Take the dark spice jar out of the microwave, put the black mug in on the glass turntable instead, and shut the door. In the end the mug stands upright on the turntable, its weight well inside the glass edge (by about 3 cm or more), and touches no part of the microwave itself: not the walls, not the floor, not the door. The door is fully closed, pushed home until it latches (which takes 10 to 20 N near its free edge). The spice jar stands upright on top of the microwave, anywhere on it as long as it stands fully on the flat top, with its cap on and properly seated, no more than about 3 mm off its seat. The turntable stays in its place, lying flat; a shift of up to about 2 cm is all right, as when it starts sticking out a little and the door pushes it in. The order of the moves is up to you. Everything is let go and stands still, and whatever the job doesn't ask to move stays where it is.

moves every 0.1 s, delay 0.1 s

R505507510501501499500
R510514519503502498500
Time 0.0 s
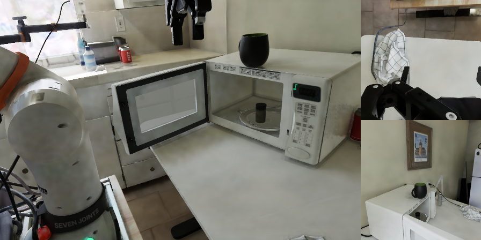C524 R505520380499598478457519588088e404464337

R518526536505503496500
R523535550507505494500
R526541559508506494500
R528544563508506493500
R529545564509507493500
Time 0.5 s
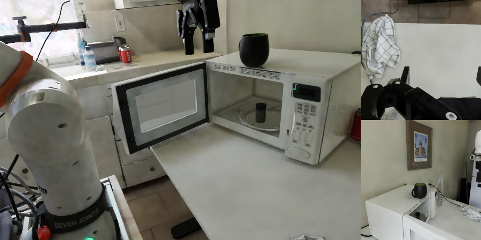C524 R512530394505599485460516590088e409462340

R529545565509507493500
R529545565509507494500
R529545565509507494500
R528546565510507493500
R528546565510507492500
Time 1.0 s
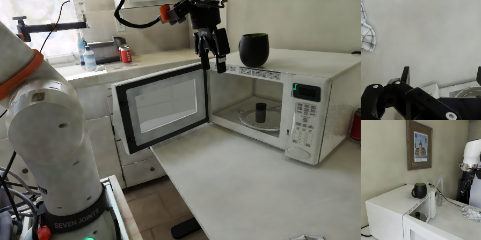C524 R523546416515599494467510594088e421457348

R527548565509506491500
R527548563508505490500
R528549561507505488500
R529550560507504487500
R528550561507504486500
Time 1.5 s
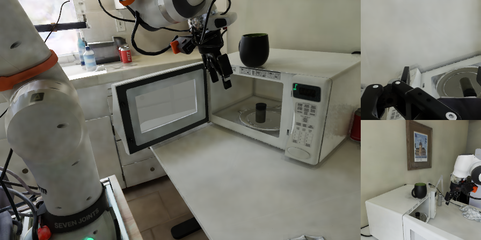C524 R532563439528596504473504596088e438455359

R528551562508503485500
R527549563508503485500
R522537550507502490500
R522538552508502490500
R523538555508501487500
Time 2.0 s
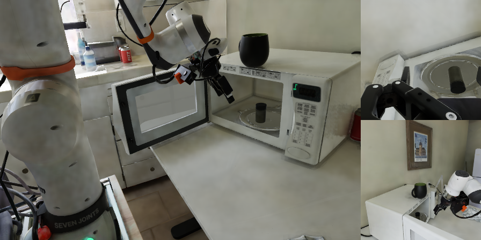C524 R538581457546588509475504597088e459459370

R523542560508501484500
R520543557507501485500
R520540551505502487500
R519529540503502489500
R517519531503502491500
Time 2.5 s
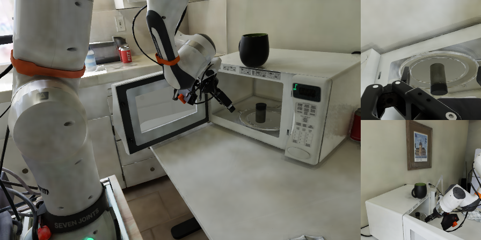C524 R543595473560579515475501597088e475469381

R514508520502502494500
R512501512502502496500
R511497507501501497500
R509496505501501497500
R508496504501501497500
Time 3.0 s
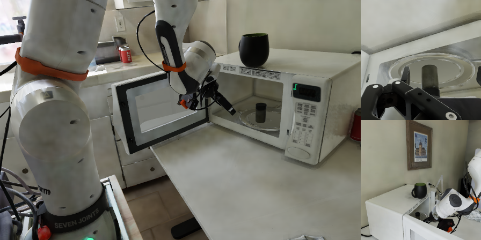C524 R545600479563576516476500597088e480474386

R506497504500501497500
R505498503
R503499503
R502500502
hold
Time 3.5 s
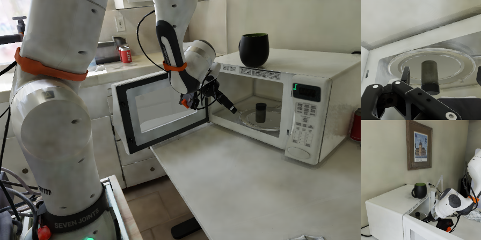C524 R546599480565574515476500597088e480474387

hold
hold
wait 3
R511503501501500497500
R523507503502500494500
R540513506503500489500
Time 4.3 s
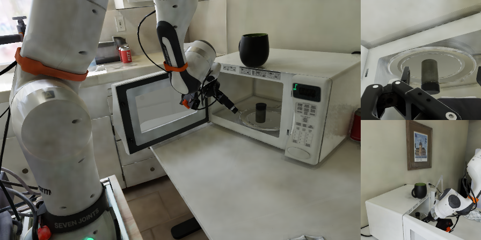C524 R548599480566573516476501597088e481475387

R552519508504501487500
R556523511504501488500
R555525514503501489500
R549524516502500493500
R544521516502500496500
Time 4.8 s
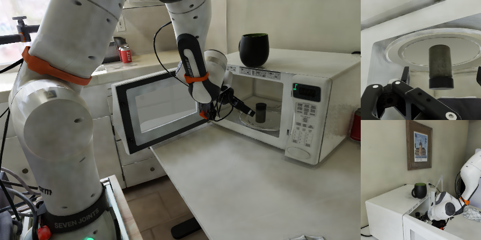C524 R566604481577561517477501597088e487483392

R533516515
R526512512
R515508509
R507505507
R503503504500498501460
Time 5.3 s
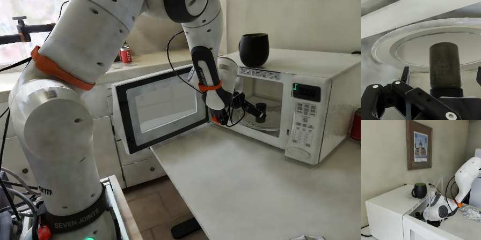C524 R577609484580558517479500598088e493492395

R501502503499498501460
R500501502499498501460
R499501502499498502460
R499501502499498502460
R499502502499498502460
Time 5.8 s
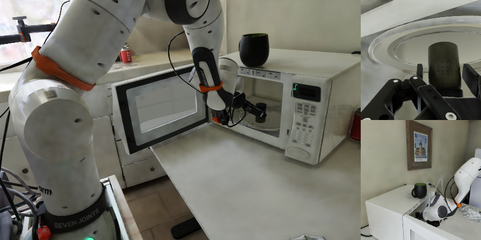C524 R578609485580558518478500598051e493492396

R499502500500499501460
R500502499500500501460
R500502499500500501460
R499502499500500501460
R499502499
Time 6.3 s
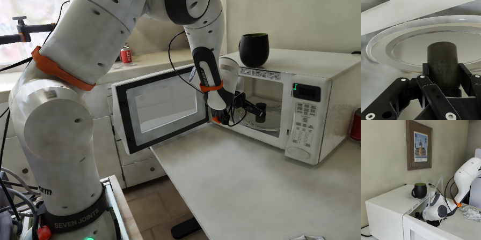C524 R578609485579558519477500597042e493492396

R499502499
R499502499
R499502499
R495495498
R492489497
R490485496
R488482496
R489482495
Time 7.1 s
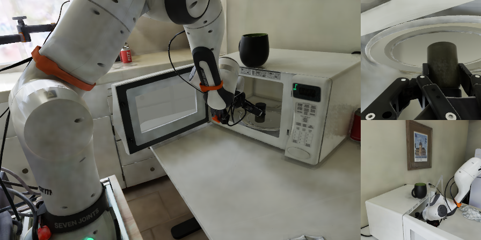C524 R577609486578559519477500597042e493492395

R491482494
R493483493
R494484493
R495486494
R497490495
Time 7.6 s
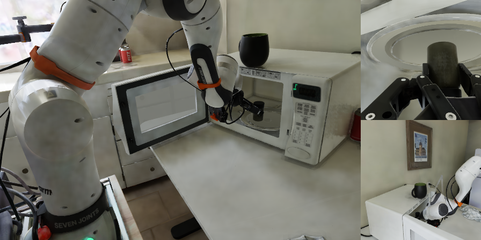C524 R575606486578560519476499597042e492490395

R499494496
R501499497
R502501498
R503502500
R502502501
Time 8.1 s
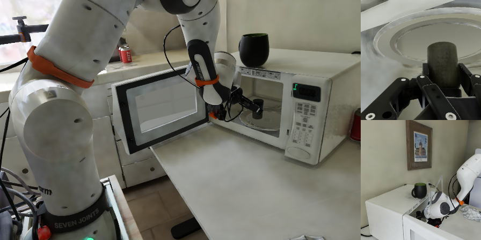C524 R574604484578559519477500597042e490487393

R502502502
R501502503
R501502503
R501503503
R502503502
R502503502
R502502502
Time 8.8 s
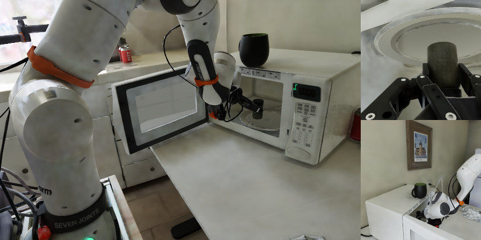C524 R574604484579559518477500597042e490487393

R502501503
R502500503
R502500503
R501500502
hold
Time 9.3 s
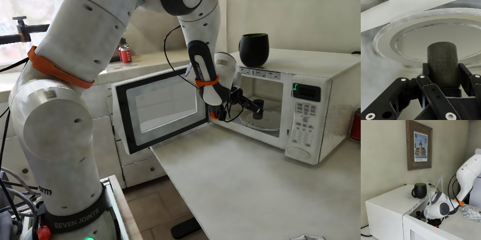C524 R575604484579559518477500597042e491488394

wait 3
R489498494
R479496489
R461492478
R446487467
R440473456
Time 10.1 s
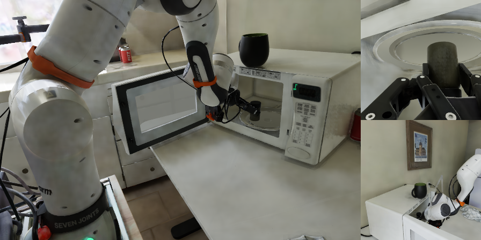C524 R570606484578560519477500597042e489486393

R438461447
R457443443501501497490
R474431440501501496490
R495423441501501497490
R506423443
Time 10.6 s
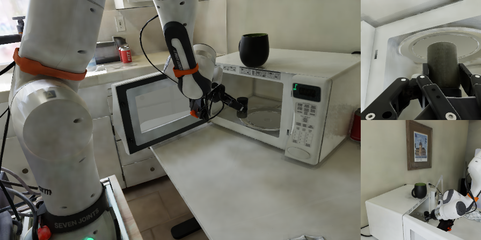C524 R556594472579559519476501597042e478472385

R513425445
R516428448
R515430451
R514432454
R514433456
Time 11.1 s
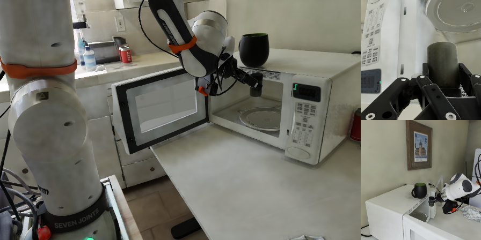C524 R565567457579558518477500597042e464461371

R515433458
R525440466
R535446473
R547465491
R559480507
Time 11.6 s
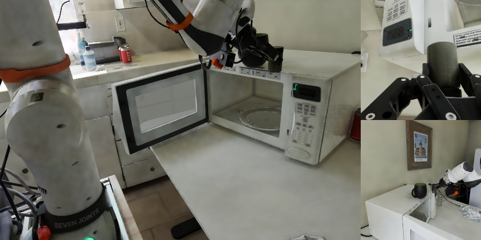C524 R577544446579558517478501598042e457457363

R565497521
R569509530502498502490
R560521529502498502490
R551528526
R535527519
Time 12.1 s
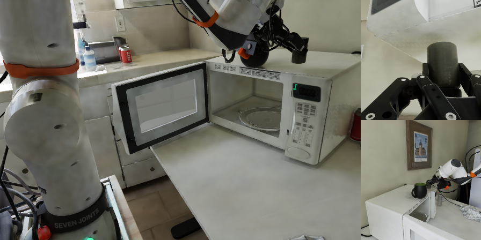C524 R597543451579559517478501598042e470462368

R523522514
R514510509
R508501506
R503501503
R501500502
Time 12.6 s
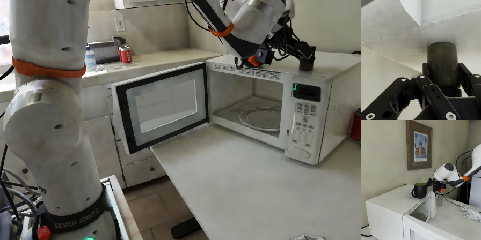C524 R604549454578560517478501597042e479467372

hold
hold
hold
hold
hold
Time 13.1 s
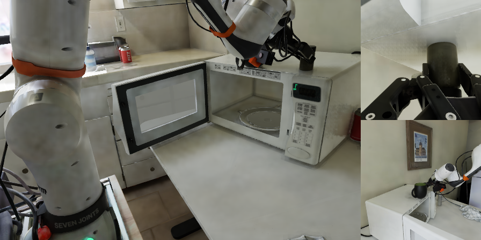C524 R604549455579559518477500597042e479467372

hold
hold
hold
hold
R500500500500500500530
R500500500500500500530
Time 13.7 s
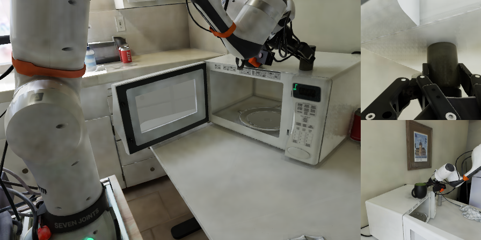C524 R604549455579559519477500597042e479467372

R500500500500500500530
R500501499500500500523
R500501499500500500514
R500501499500500500505
hold
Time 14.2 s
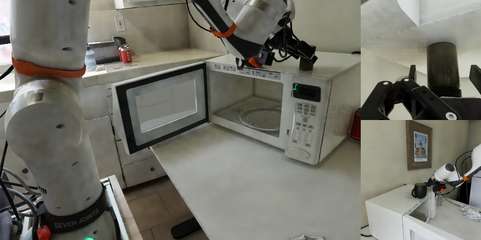C524 R604549455579559519477500597073e479467372

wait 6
R495489499499500503500
R489478497498500506500
R480459495496500511500
R471442492495499515500
R460436497493502520476
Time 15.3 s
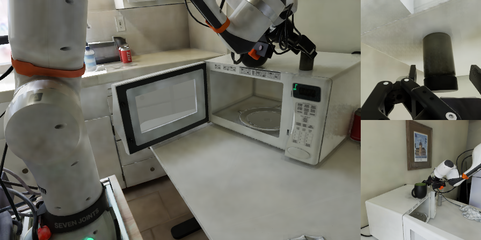C524 R603544456575563519478497597072e477466371

R450437504491505523476
R445448523492508527478
R445459540493511529488
R448475554498515530500
R452489564502518530500
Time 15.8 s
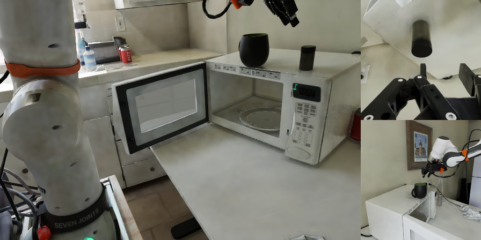C524 R588520461558581507491498600048e469463371

R457506569508522529500
R461518569512525527500
R466523561512523523500
R469522551511521520500
R474515537509515516500
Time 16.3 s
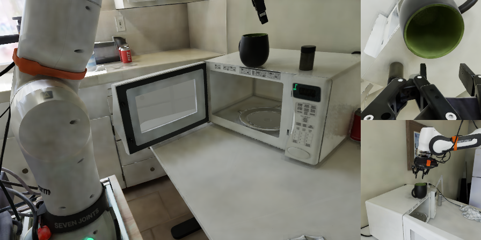C524 R574520483536593504521488597048e478472385

R477509526507511513500
R481503515504506510500
R483500508502502509500
R483500505500500508500
R483500503500499507500
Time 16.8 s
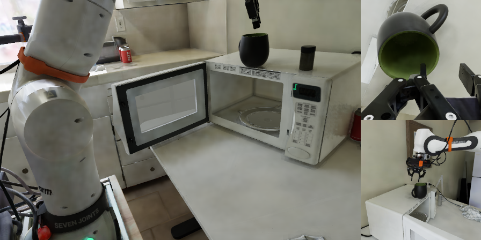C524 R572523491530595507534483593048e482478390

R483501503500499507500
R483501503500499507500
R486501502500499505500
R491500502500499503500
R496501501
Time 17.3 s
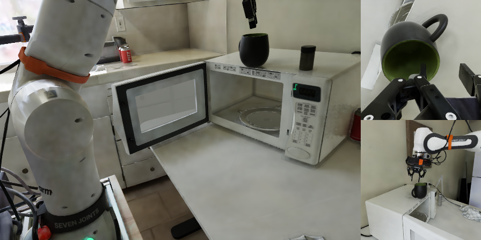C524 R568523491526596507535484593048e482478391

hold
hold
hold
hold
hold
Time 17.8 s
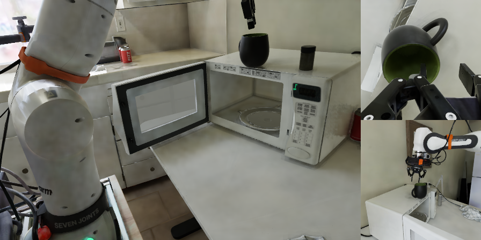C524 R568524492524597507535485593048e482479391

hold
R503508499
R506516499
R508525500
R510531500
R511531500
R511528500
R508520499
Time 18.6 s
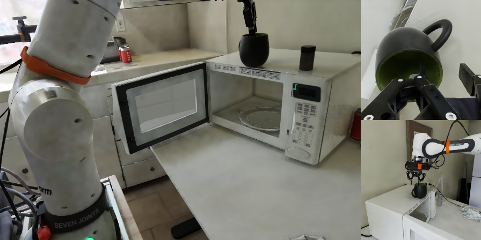C524 R569532492523597506535486593048e484480392

R507514498
R505508497
R504504497
R504503497500499498460
R504502497500499498460
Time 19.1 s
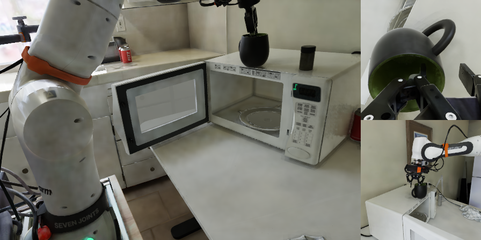C524 R570536493523597506534486593047e485481392

R504502497500500498460
R504502497500500498464
R503502497500500498474
R502502497500500498483
R500501497500500498492
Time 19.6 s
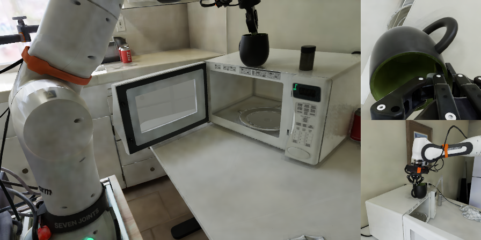C524 R571536493523597507534485593009e485481392

R500500497500500498492
R500501497500500499492
R501501497
R501501497
R501501497
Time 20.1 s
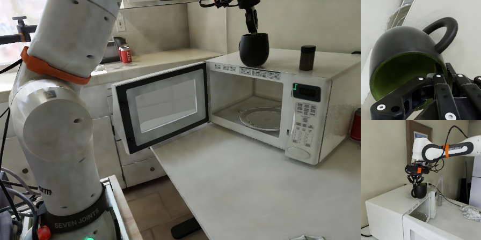C524 R571536493524597507534485593009e484480391

R501501497
R502494498
R504488500
R504484501
R504481502
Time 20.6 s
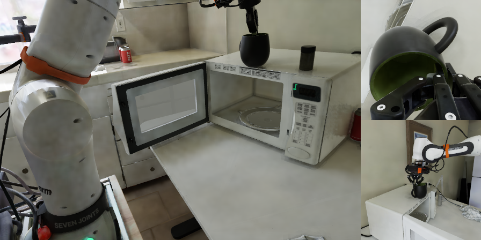C524 R572536492525597507534484593009e484480391

R502481504
R501482506
R500485507
R499487507
R499488507
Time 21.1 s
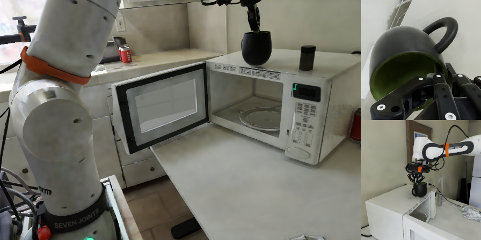C524 R573534491525597507534484593009e484480391

R499488507
R500486508
R504483507
R507480505502500498492
R508481502502501498492
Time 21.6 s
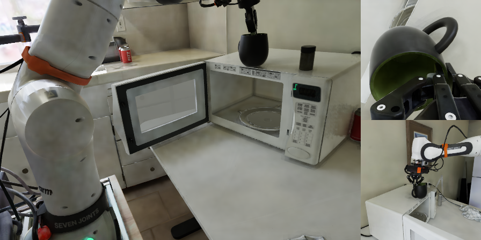C524 R570536493522597505533488593009e485482393

R507484500502501498492
R504491500
R502497500
hold
R500503499
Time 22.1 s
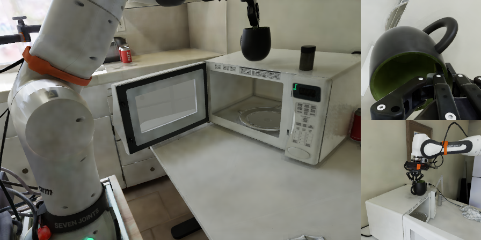C524 R573531493524597507534485593009e485483394

R499502499
hold
hold
hold
R499499498500489499492
R498499496500479499492
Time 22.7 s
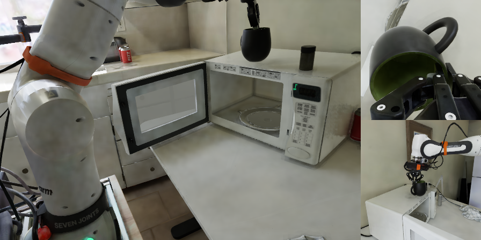C524 R573531493524597507533485593009e486483393

R497499494501470500492
R495498491501465501492
R493498488502463501491
R491498487502462501492
R489503487502463501492
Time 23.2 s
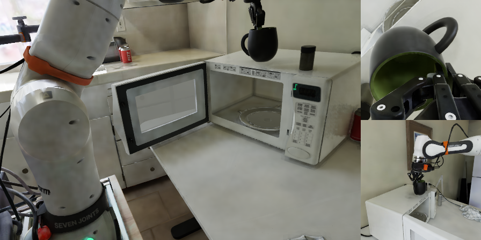C524 R574532492522597513501487599009e486481390

R487508487502463501492
R488511491502474501492
R489512494502484501492
R490508497502492501492
R490503499503496501492
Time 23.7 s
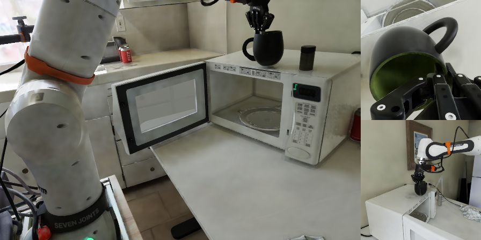C524 R573535488514597519462487592009e487478384

R491498500503498501492
R492497499503499501492
R492497499
R493497499
R494498498
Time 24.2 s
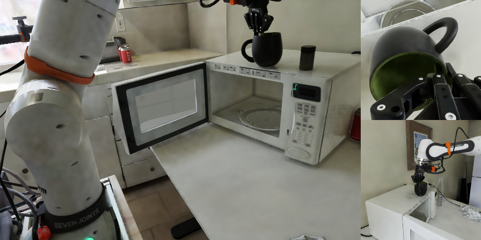C524 R572536488513597521460486591009e487477383

R496498497
R497499498
hold
hold
R501500502
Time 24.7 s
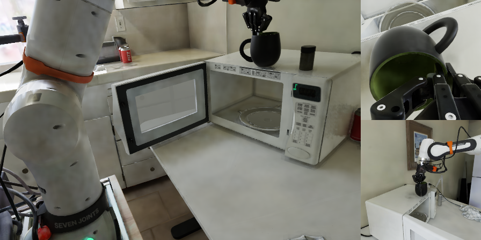C524 R570535487513597522460485590009e485475381

R502500502
R502500502
R502500502500500500540
R502500502500500500540
R502500502500500500538
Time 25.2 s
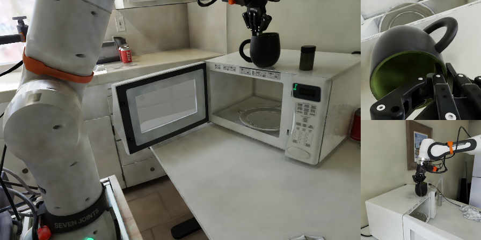C524 R570535487513597522460485590014e485475381

R501502501500500500529
R500504501499500501520
R500505501499500501511
R500505501
R500505501
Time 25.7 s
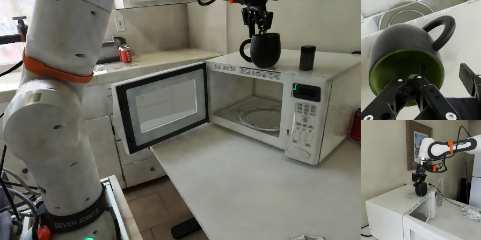C524 R571534488514596523460485590048e485475381

R500504501
R500503501
hold
hold
hold
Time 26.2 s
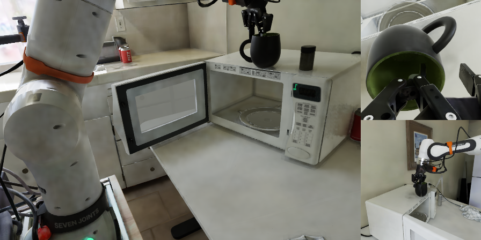C524 R571536488513597522460484590048e486476382

R501499499
R500488496
R498478493
R490469492499507495500
R481465492497513492500
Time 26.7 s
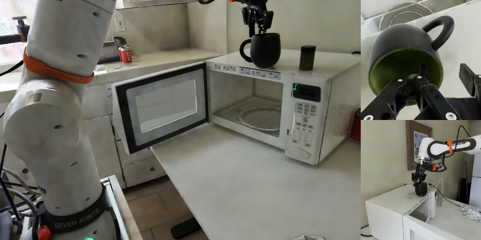C524 R571533488513597522460484591048e485475382

R470473493495523487500
R462484492493530483500
R459497490492534480500
R461505489493536479500
R466513487494536478500
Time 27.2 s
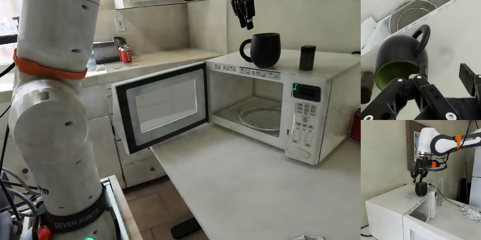C524 R561524490532594510485495599048e476470383

R471518486494537479500
R479526484494535480500
R486531486495533481500
R494530490497525485500
R499528493498518489500
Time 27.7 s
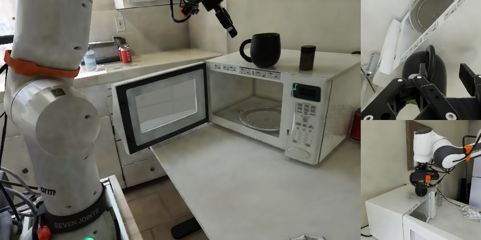C524 R551529488552584485524502597048e468469388

R502519494500511493500
R503509495500506496500
R502502495501503498500
R501500496
R500500497
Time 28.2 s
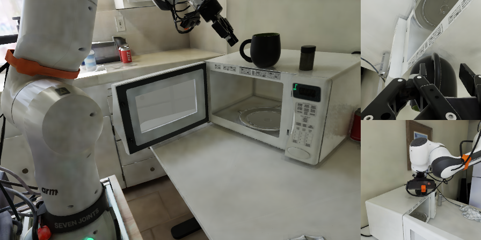C524 R551536487556579476538501593048e469471392

R499500497
R499501497
R499501497
R499501497
R498501497
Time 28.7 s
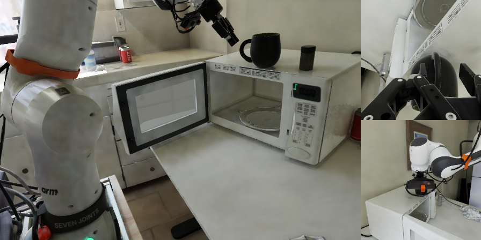C524 R551536487556579476539500592048e469471392

R498500498
R498500498
hold
hold
hold
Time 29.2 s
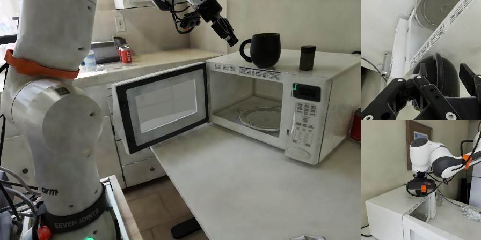C524 R551536486556579475539501592048e469471392

hold
R501501502
R501501502
R501501502
hold
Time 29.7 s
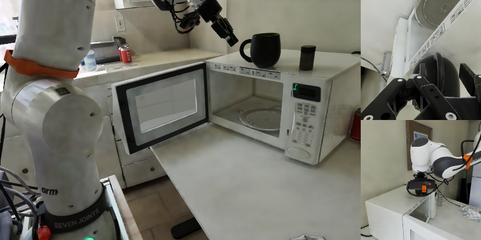C524 R551536486557579476539501592048e468471391

hold
R508509498500500499500
R516518496499500498500
R523528493
R527535492499500498500
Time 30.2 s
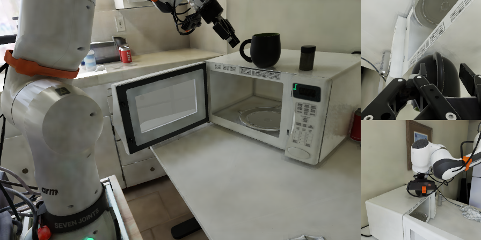C524 R553538485558578476538500592048e469471391

R526535493
R524533494
R519526496
R514519498
R509512500
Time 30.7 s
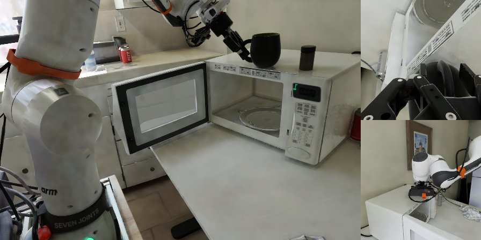C524 R561549482559577475538500592048e472473392

R505507502
R503504503500500500460
R502503503500500500460
R502504503500500500460
R502504503500501501464
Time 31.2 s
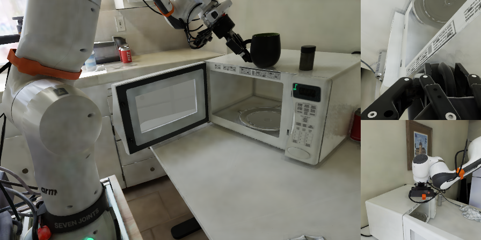C524 R563550481560576475538500592031e473473392

R502504503500501501474
R502502502500501500483
R502501502500500500490
R502501502500500501490
R502501502500500501490
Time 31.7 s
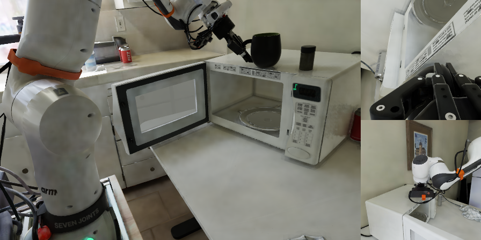C524 R563551482560576475538500592010e473473392

R501501502
hold
hold
hold
R496493497
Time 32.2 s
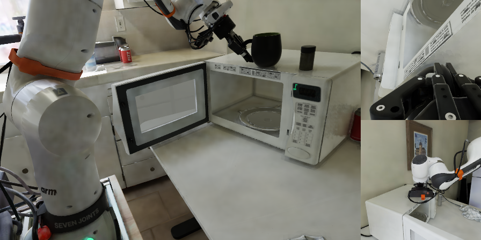C524 R563551482560577475539499592010e474474392

R493486494
R491482493
R489479491
R490479491
R491480491
R493480490
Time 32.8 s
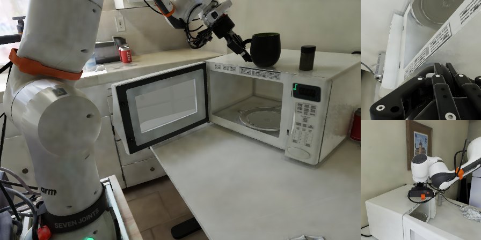C524 R562551483559577475539500592010e473474392

R494481490
R494481490
R494483491
R495488493
R496495494
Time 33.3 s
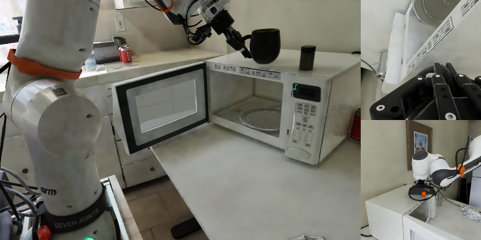C524 R561546481559577475539500592010e472472391

R498501496
R500504498
R502504500
R503503501
R503501502
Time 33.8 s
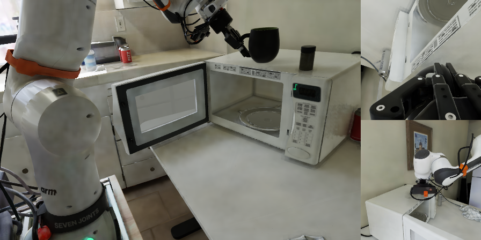C524 R560546479559577474539501592010e471471390

R503500504
R502500504
R502500505
R502500505
R501500504
R501500503
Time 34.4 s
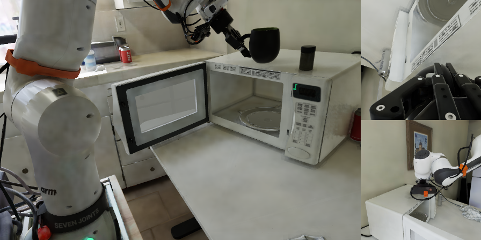C524 R560546479559577475539501592010e471471390

R501500503
R501500502
R501500502
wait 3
R492500494500499500490
R484499486500497500490
R469498472500493500490
R455496458500491500490
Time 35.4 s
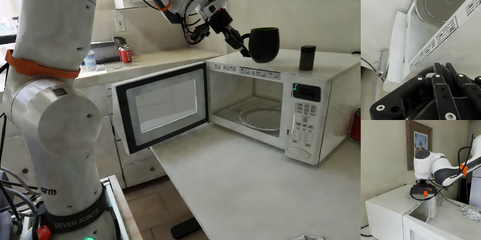C524 R560546480559577476537500593010e469470388

R444497443499488500490
R437498433499486500490
R443518432498482499490
R451537435498478499490
R466558445498477499490
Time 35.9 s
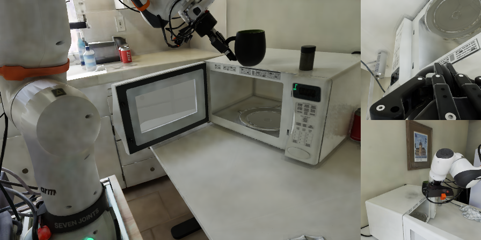C524 R544547470562577488521499598010e457460375

R480570455498476499490
R490575464498476499490
R494576472499477500490
R496575479500478500490
R497576486500479501490
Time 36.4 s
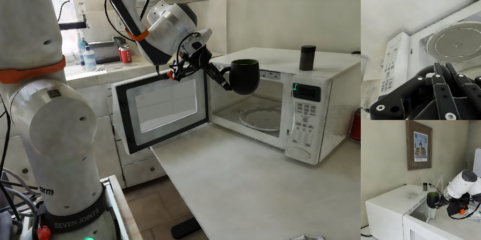C524 R539571459565576506490501600010e454458369

R507573499501481501490
R517570510501483502490
R532555526502488502490
R545542540502492503490
R553528551503496502490
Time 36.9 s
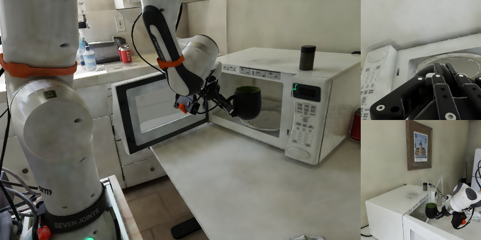C524 R545595458562576518468503595010e470465377

R556521556503497502490
R554518554502497502490
R552519551502498502490
R542524541501499502490
R534529533
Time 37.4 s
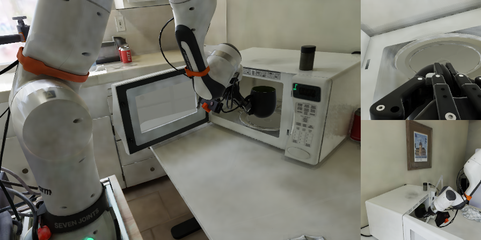C524 R564602476562576521466502594010e485478387

R522528522
R513525515
R506515509
R503506505
R500502503
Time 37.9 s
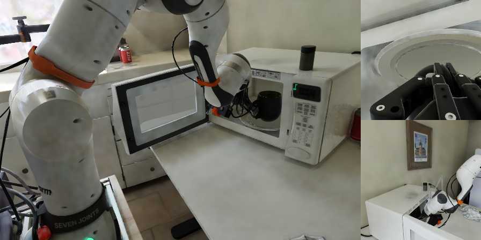C524 R572610482561576522466501594010e492488392

R497502501
R496503500
R496503500
R496503500
R496503500
R496503500
R496503500
R497503499
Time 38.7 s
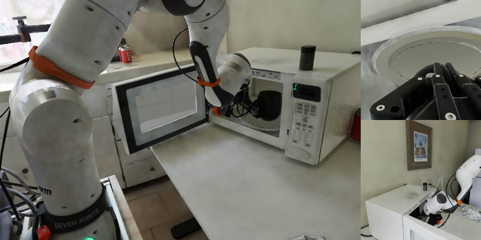C524 R572610483561576522465501594010e493489392

R498502498
R499502497
R499502497
R499502497
R499502497
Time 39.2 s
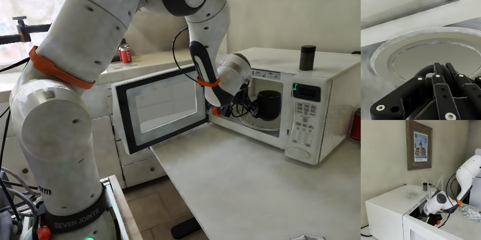C524 R572610483561576522465500594010e493489392

R499502497
R499502497
R499502497
R499501497
R500501498
R500500498
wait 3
R501499499500500500529
R501499499500500500529
R501499499500500500528
R500498501501499500519
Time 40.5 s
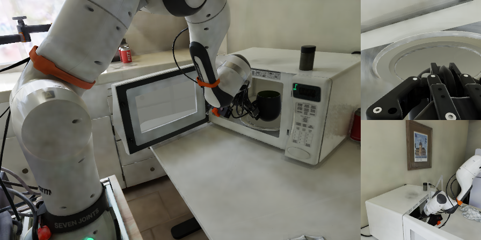C524 R572611482560577521466501594024e493489392

R499497503501499500510
R499497503
R499497503
R499497503
R499497503
R500498502
R500498502
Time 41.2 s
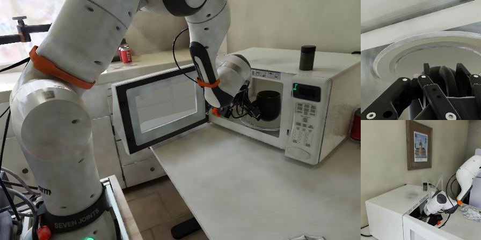C524 R571611483560577521466501594039e493489392

hold
hold
R491495495
R482490489
R466482480
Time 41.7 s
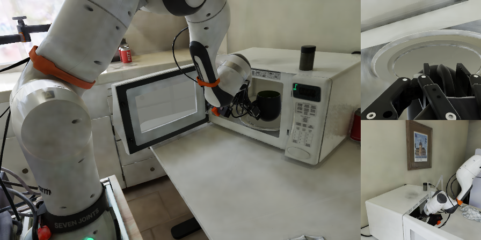C524 R571610483560577523465500594039e492488391

R452474472
R441466466
R434461463500502500500
R432455465499502502461
R432451467498502504461
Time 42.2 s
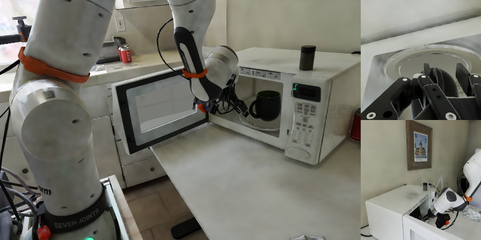C524 R555602476558578524463500593038e483476386

R435447472497502506463
R437444477495500508473
R439443480494499509483
R441442482494498510492
R443443481493498510500
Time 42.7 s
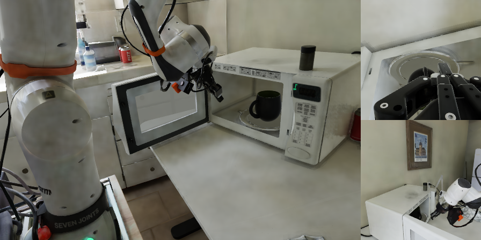C524 R534585473551583522463498593000e465462376

R444445480492498510500
R444446480491498510500
R441446482491498511500
R439447487491498511500
R438449492492498512500
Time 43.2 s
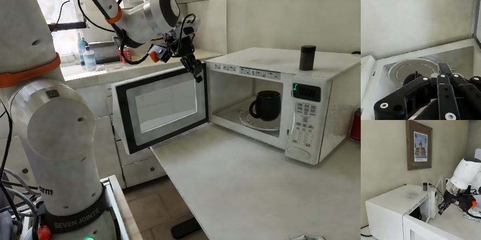C524 R513562470537591518459498591000e442455363

R437455505493498511500
R437461518494498510500
R438475534495499508500
R440487545496500506500
R443497553496502505500
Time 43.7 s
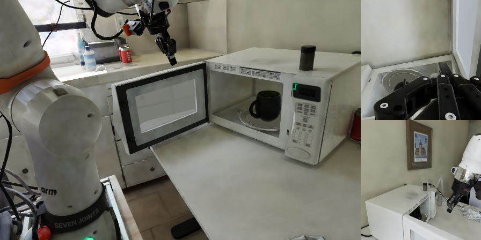C524 R491546474529594515455499589000e433455356

R445503559497503505500
R449505562496503504500
R451505564496504504500
R455516560497504503500
R459526556497505503500
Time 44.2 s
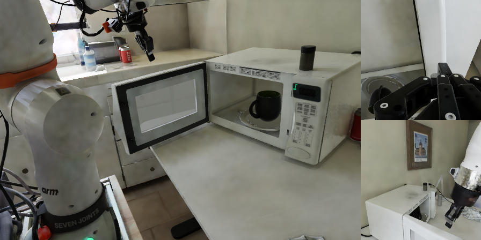C524 R470545493527595515454499589000e439456367

R472543538497505503500
R483555523496505503500
R493554511497504502500
R497548507499504501500
R497536505500503501500
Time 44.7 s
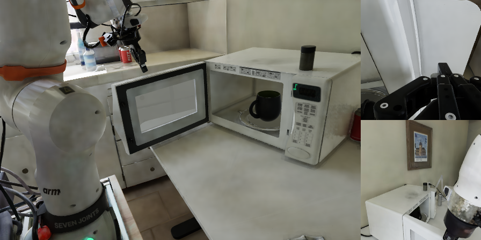C524 R462559503525596512455500589000e449460380

R498526502500503500500
R498515501500503500500
R499508501500504499500
R499505502500504499500
R499504502500503499500
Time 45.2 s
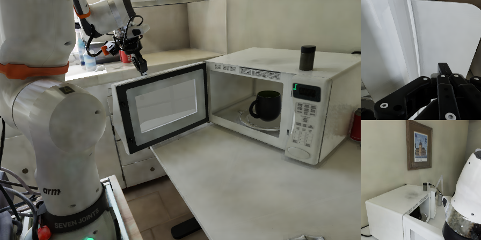C524 R461566503524596512455500589000e451462383

R499504502500503499500
R499504502500503499500
R499504501
R499504501
R500502501
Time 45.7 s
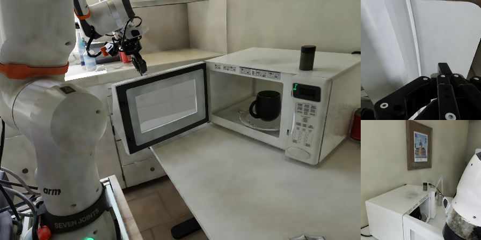C524 R461567503525596512456500590000e451462384

hold
R501499501
R501498502
R500498502
hold
hold
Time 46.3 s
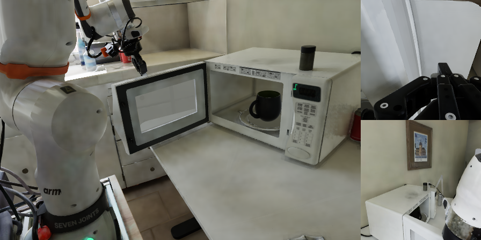C524 R461567504525596512457500590000e451462384

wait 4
R506500487
R511500476
R517501463500499499500
R521500451
R522498445502497499500
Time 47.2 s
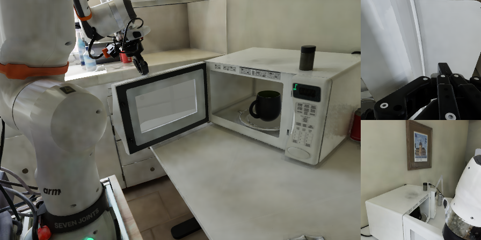C524 R464569500526596510458502591000e451461383

R523497441503497498500
R524498438503497497500
R525499437503497497500
R519500448503497498500
R521500450503497498500
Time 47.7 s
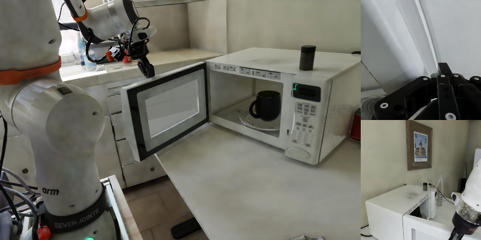C524 R471569485527596511456502590000e443457370

R523501450504497497500
R527501448504496497500
R523501456504497498500
R526502455504497498500
R528502456504497498500
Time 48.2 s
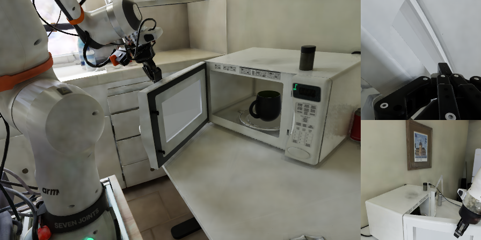C524 R479569472529595513453502588000e436455360

R532502454504497497500
R527502460503498497500
R529501461504498497500
R532501463504497497500
R537501461504497497500
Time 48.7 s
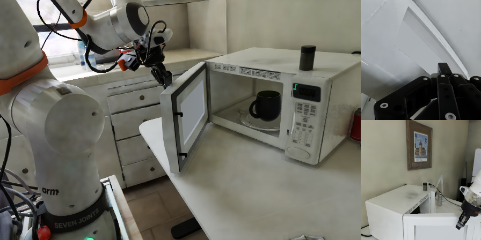C524 R489570460531594515451502587000e432455353

R531501466504497498500
R534501468504497498500
R536501469504497497500
R541501469504497497500
R533501473504498497500
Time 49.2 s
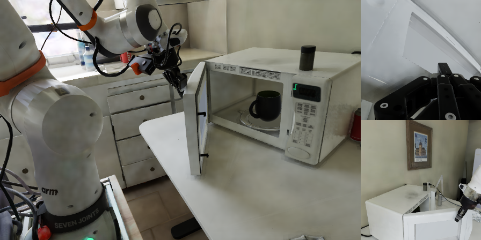C524 R501570451532593518449501586000e431455350

R536501474503497497500
R538501476503497496500
R544502476503496496500
R536503479503497496500
R539505482503497497500
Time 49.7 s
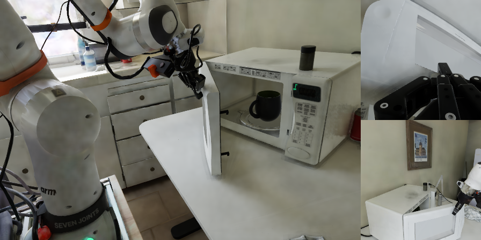C524 R515570444534592520448501585000e434455350

R542505485503496497500
R547505486503496496500
R541504489502497497500
R544503492502497496500
R547502496502496496500
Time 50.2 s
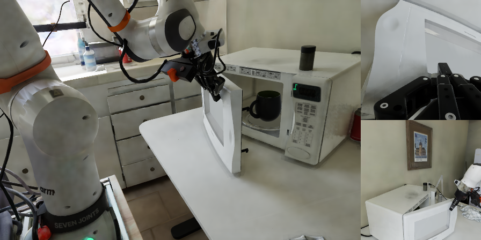C524 R528571439535591522446500584000e439454352

R553502497502496496500
R545502497502497497500
R547503499502497497500
R548503501503497497500
R549502503504497497500
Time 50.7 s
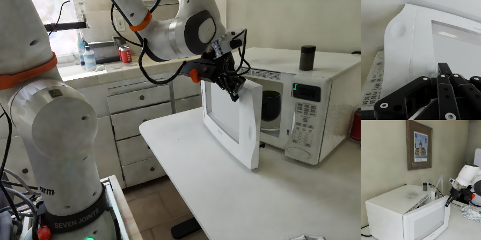C524 R542572438536590524443501582000e448455357

R552502505504498497500
R554502507503498497500
R552502509503497496500
R551502511503497496500
R546502510503498496500
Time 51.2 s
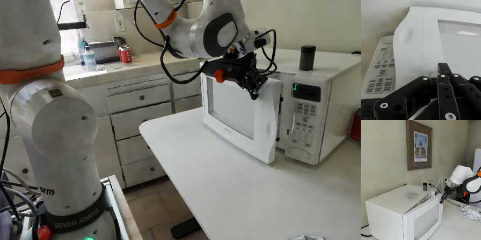C524 R558573440537589526442501581000e457457363

R543502509503498497500
R539502507503498497500
R536501506503499497500
R531501506503499497500
R529500507503499497500
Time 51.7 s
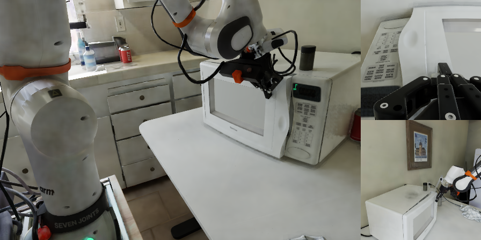C524 R570575443537588528440500580000e465460369

R527498507503499496500
R527497508503500496500
R526496508503500496500
R525496507503500497500
R525495508503500497500
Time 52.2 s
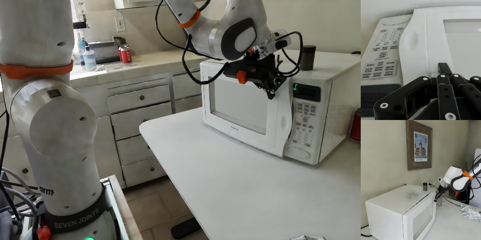C524 R572575444537589528439500579000e467462371

R527495509503500497500
R528495510503501496500
R528495511503501496500
R529495512503501496500
R529495512503501496500
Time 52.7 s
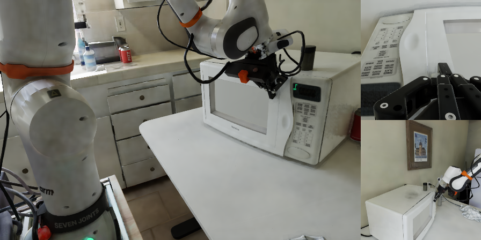C524 R573576445536589528439500579000e468462372

R529495513504501496500
R529495513504501496500
R529494513504501496500
R530494514504501495500
R532494516504501495500
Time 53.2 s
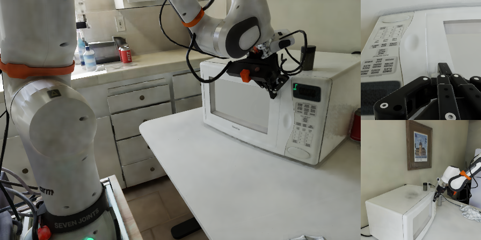C524 R574576446536589527439500579000e469463372

R534494517504501495500
R534494517504501495500
R534494517505501494500
R534494517505501493500
R534494517505501493500
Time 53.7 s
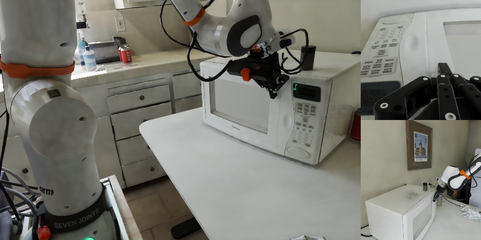C524 R574576446534590526439500579000e469463372

R534494517505501493500
R534494517505501493500
R534494517505501493500
R534494517505501493500
R524491510505501493540
R515488503505501493540
R502485495505501493540
R487481489505500493540
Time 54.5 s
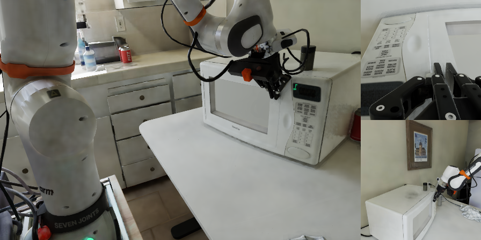C524 R575576445535590526440500580016e469462372

R473478483505500494540
R460476473504500495540
R458478469503500497540
R459480468503500497540
R468484474502500497531
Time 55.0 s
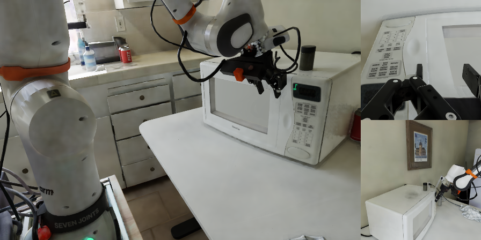C524 R568572441537588529439500579061e463459367

R476488479502500497522
R485492484502500497513
R490494488502501497500
R494495490502501497500
R496495492502501497500
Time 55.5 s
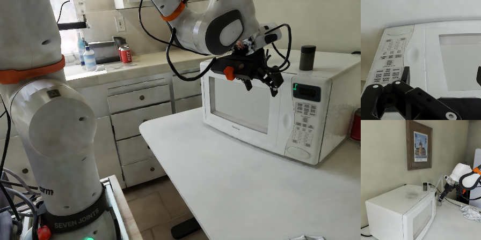C524 R562569437537588529439500579087e457457362

R496495492502501497500
R497494492502501497500
R496495492502501497500
R497496493
R498497495
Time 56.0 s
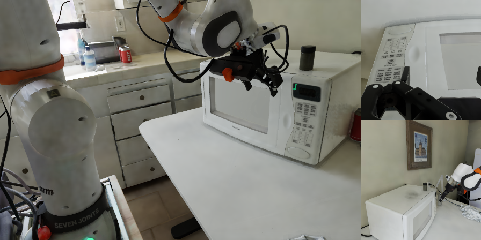C524 R562569436539587530439500579087e455456361

R499499498
hold
R502501501
R502501502
R502501501
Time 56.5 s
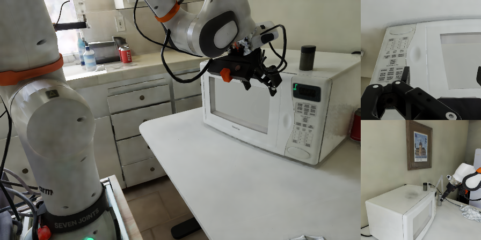C524 R561568434540586530439500580087e454456360

R502501502
R502501501
R502501501
R502501501
R502501501
R502501501
R502501501
R502501501
R502501501
R503500502
R502500501
R502500501
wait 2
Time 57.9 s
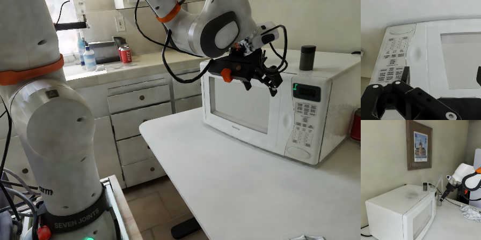C524 R561568435540586530440500580087e454456360

hold
hold
hold
hold
hold
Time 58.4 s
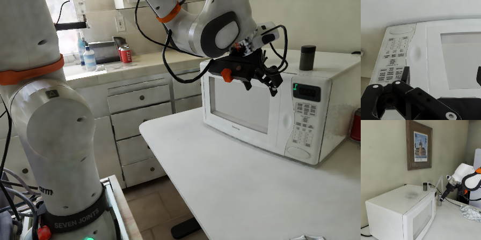C524 R561568435540586530440500580087e455456361

hold
hold
hold
hold
hold
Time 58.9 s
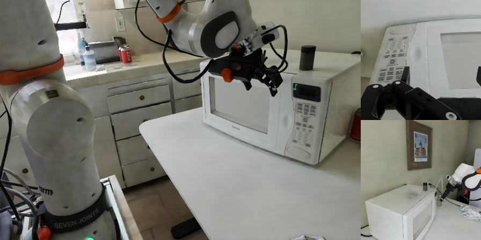C524 R561568435540586530440500580087e455456361

hold
hold
hold
hold
hold
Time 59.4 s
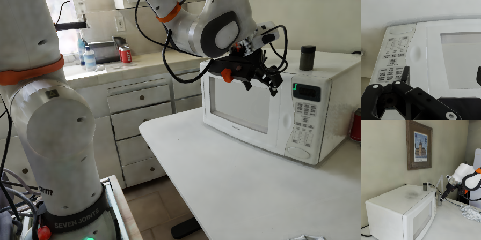C524 R561568435540586530440500580087e455456361

done
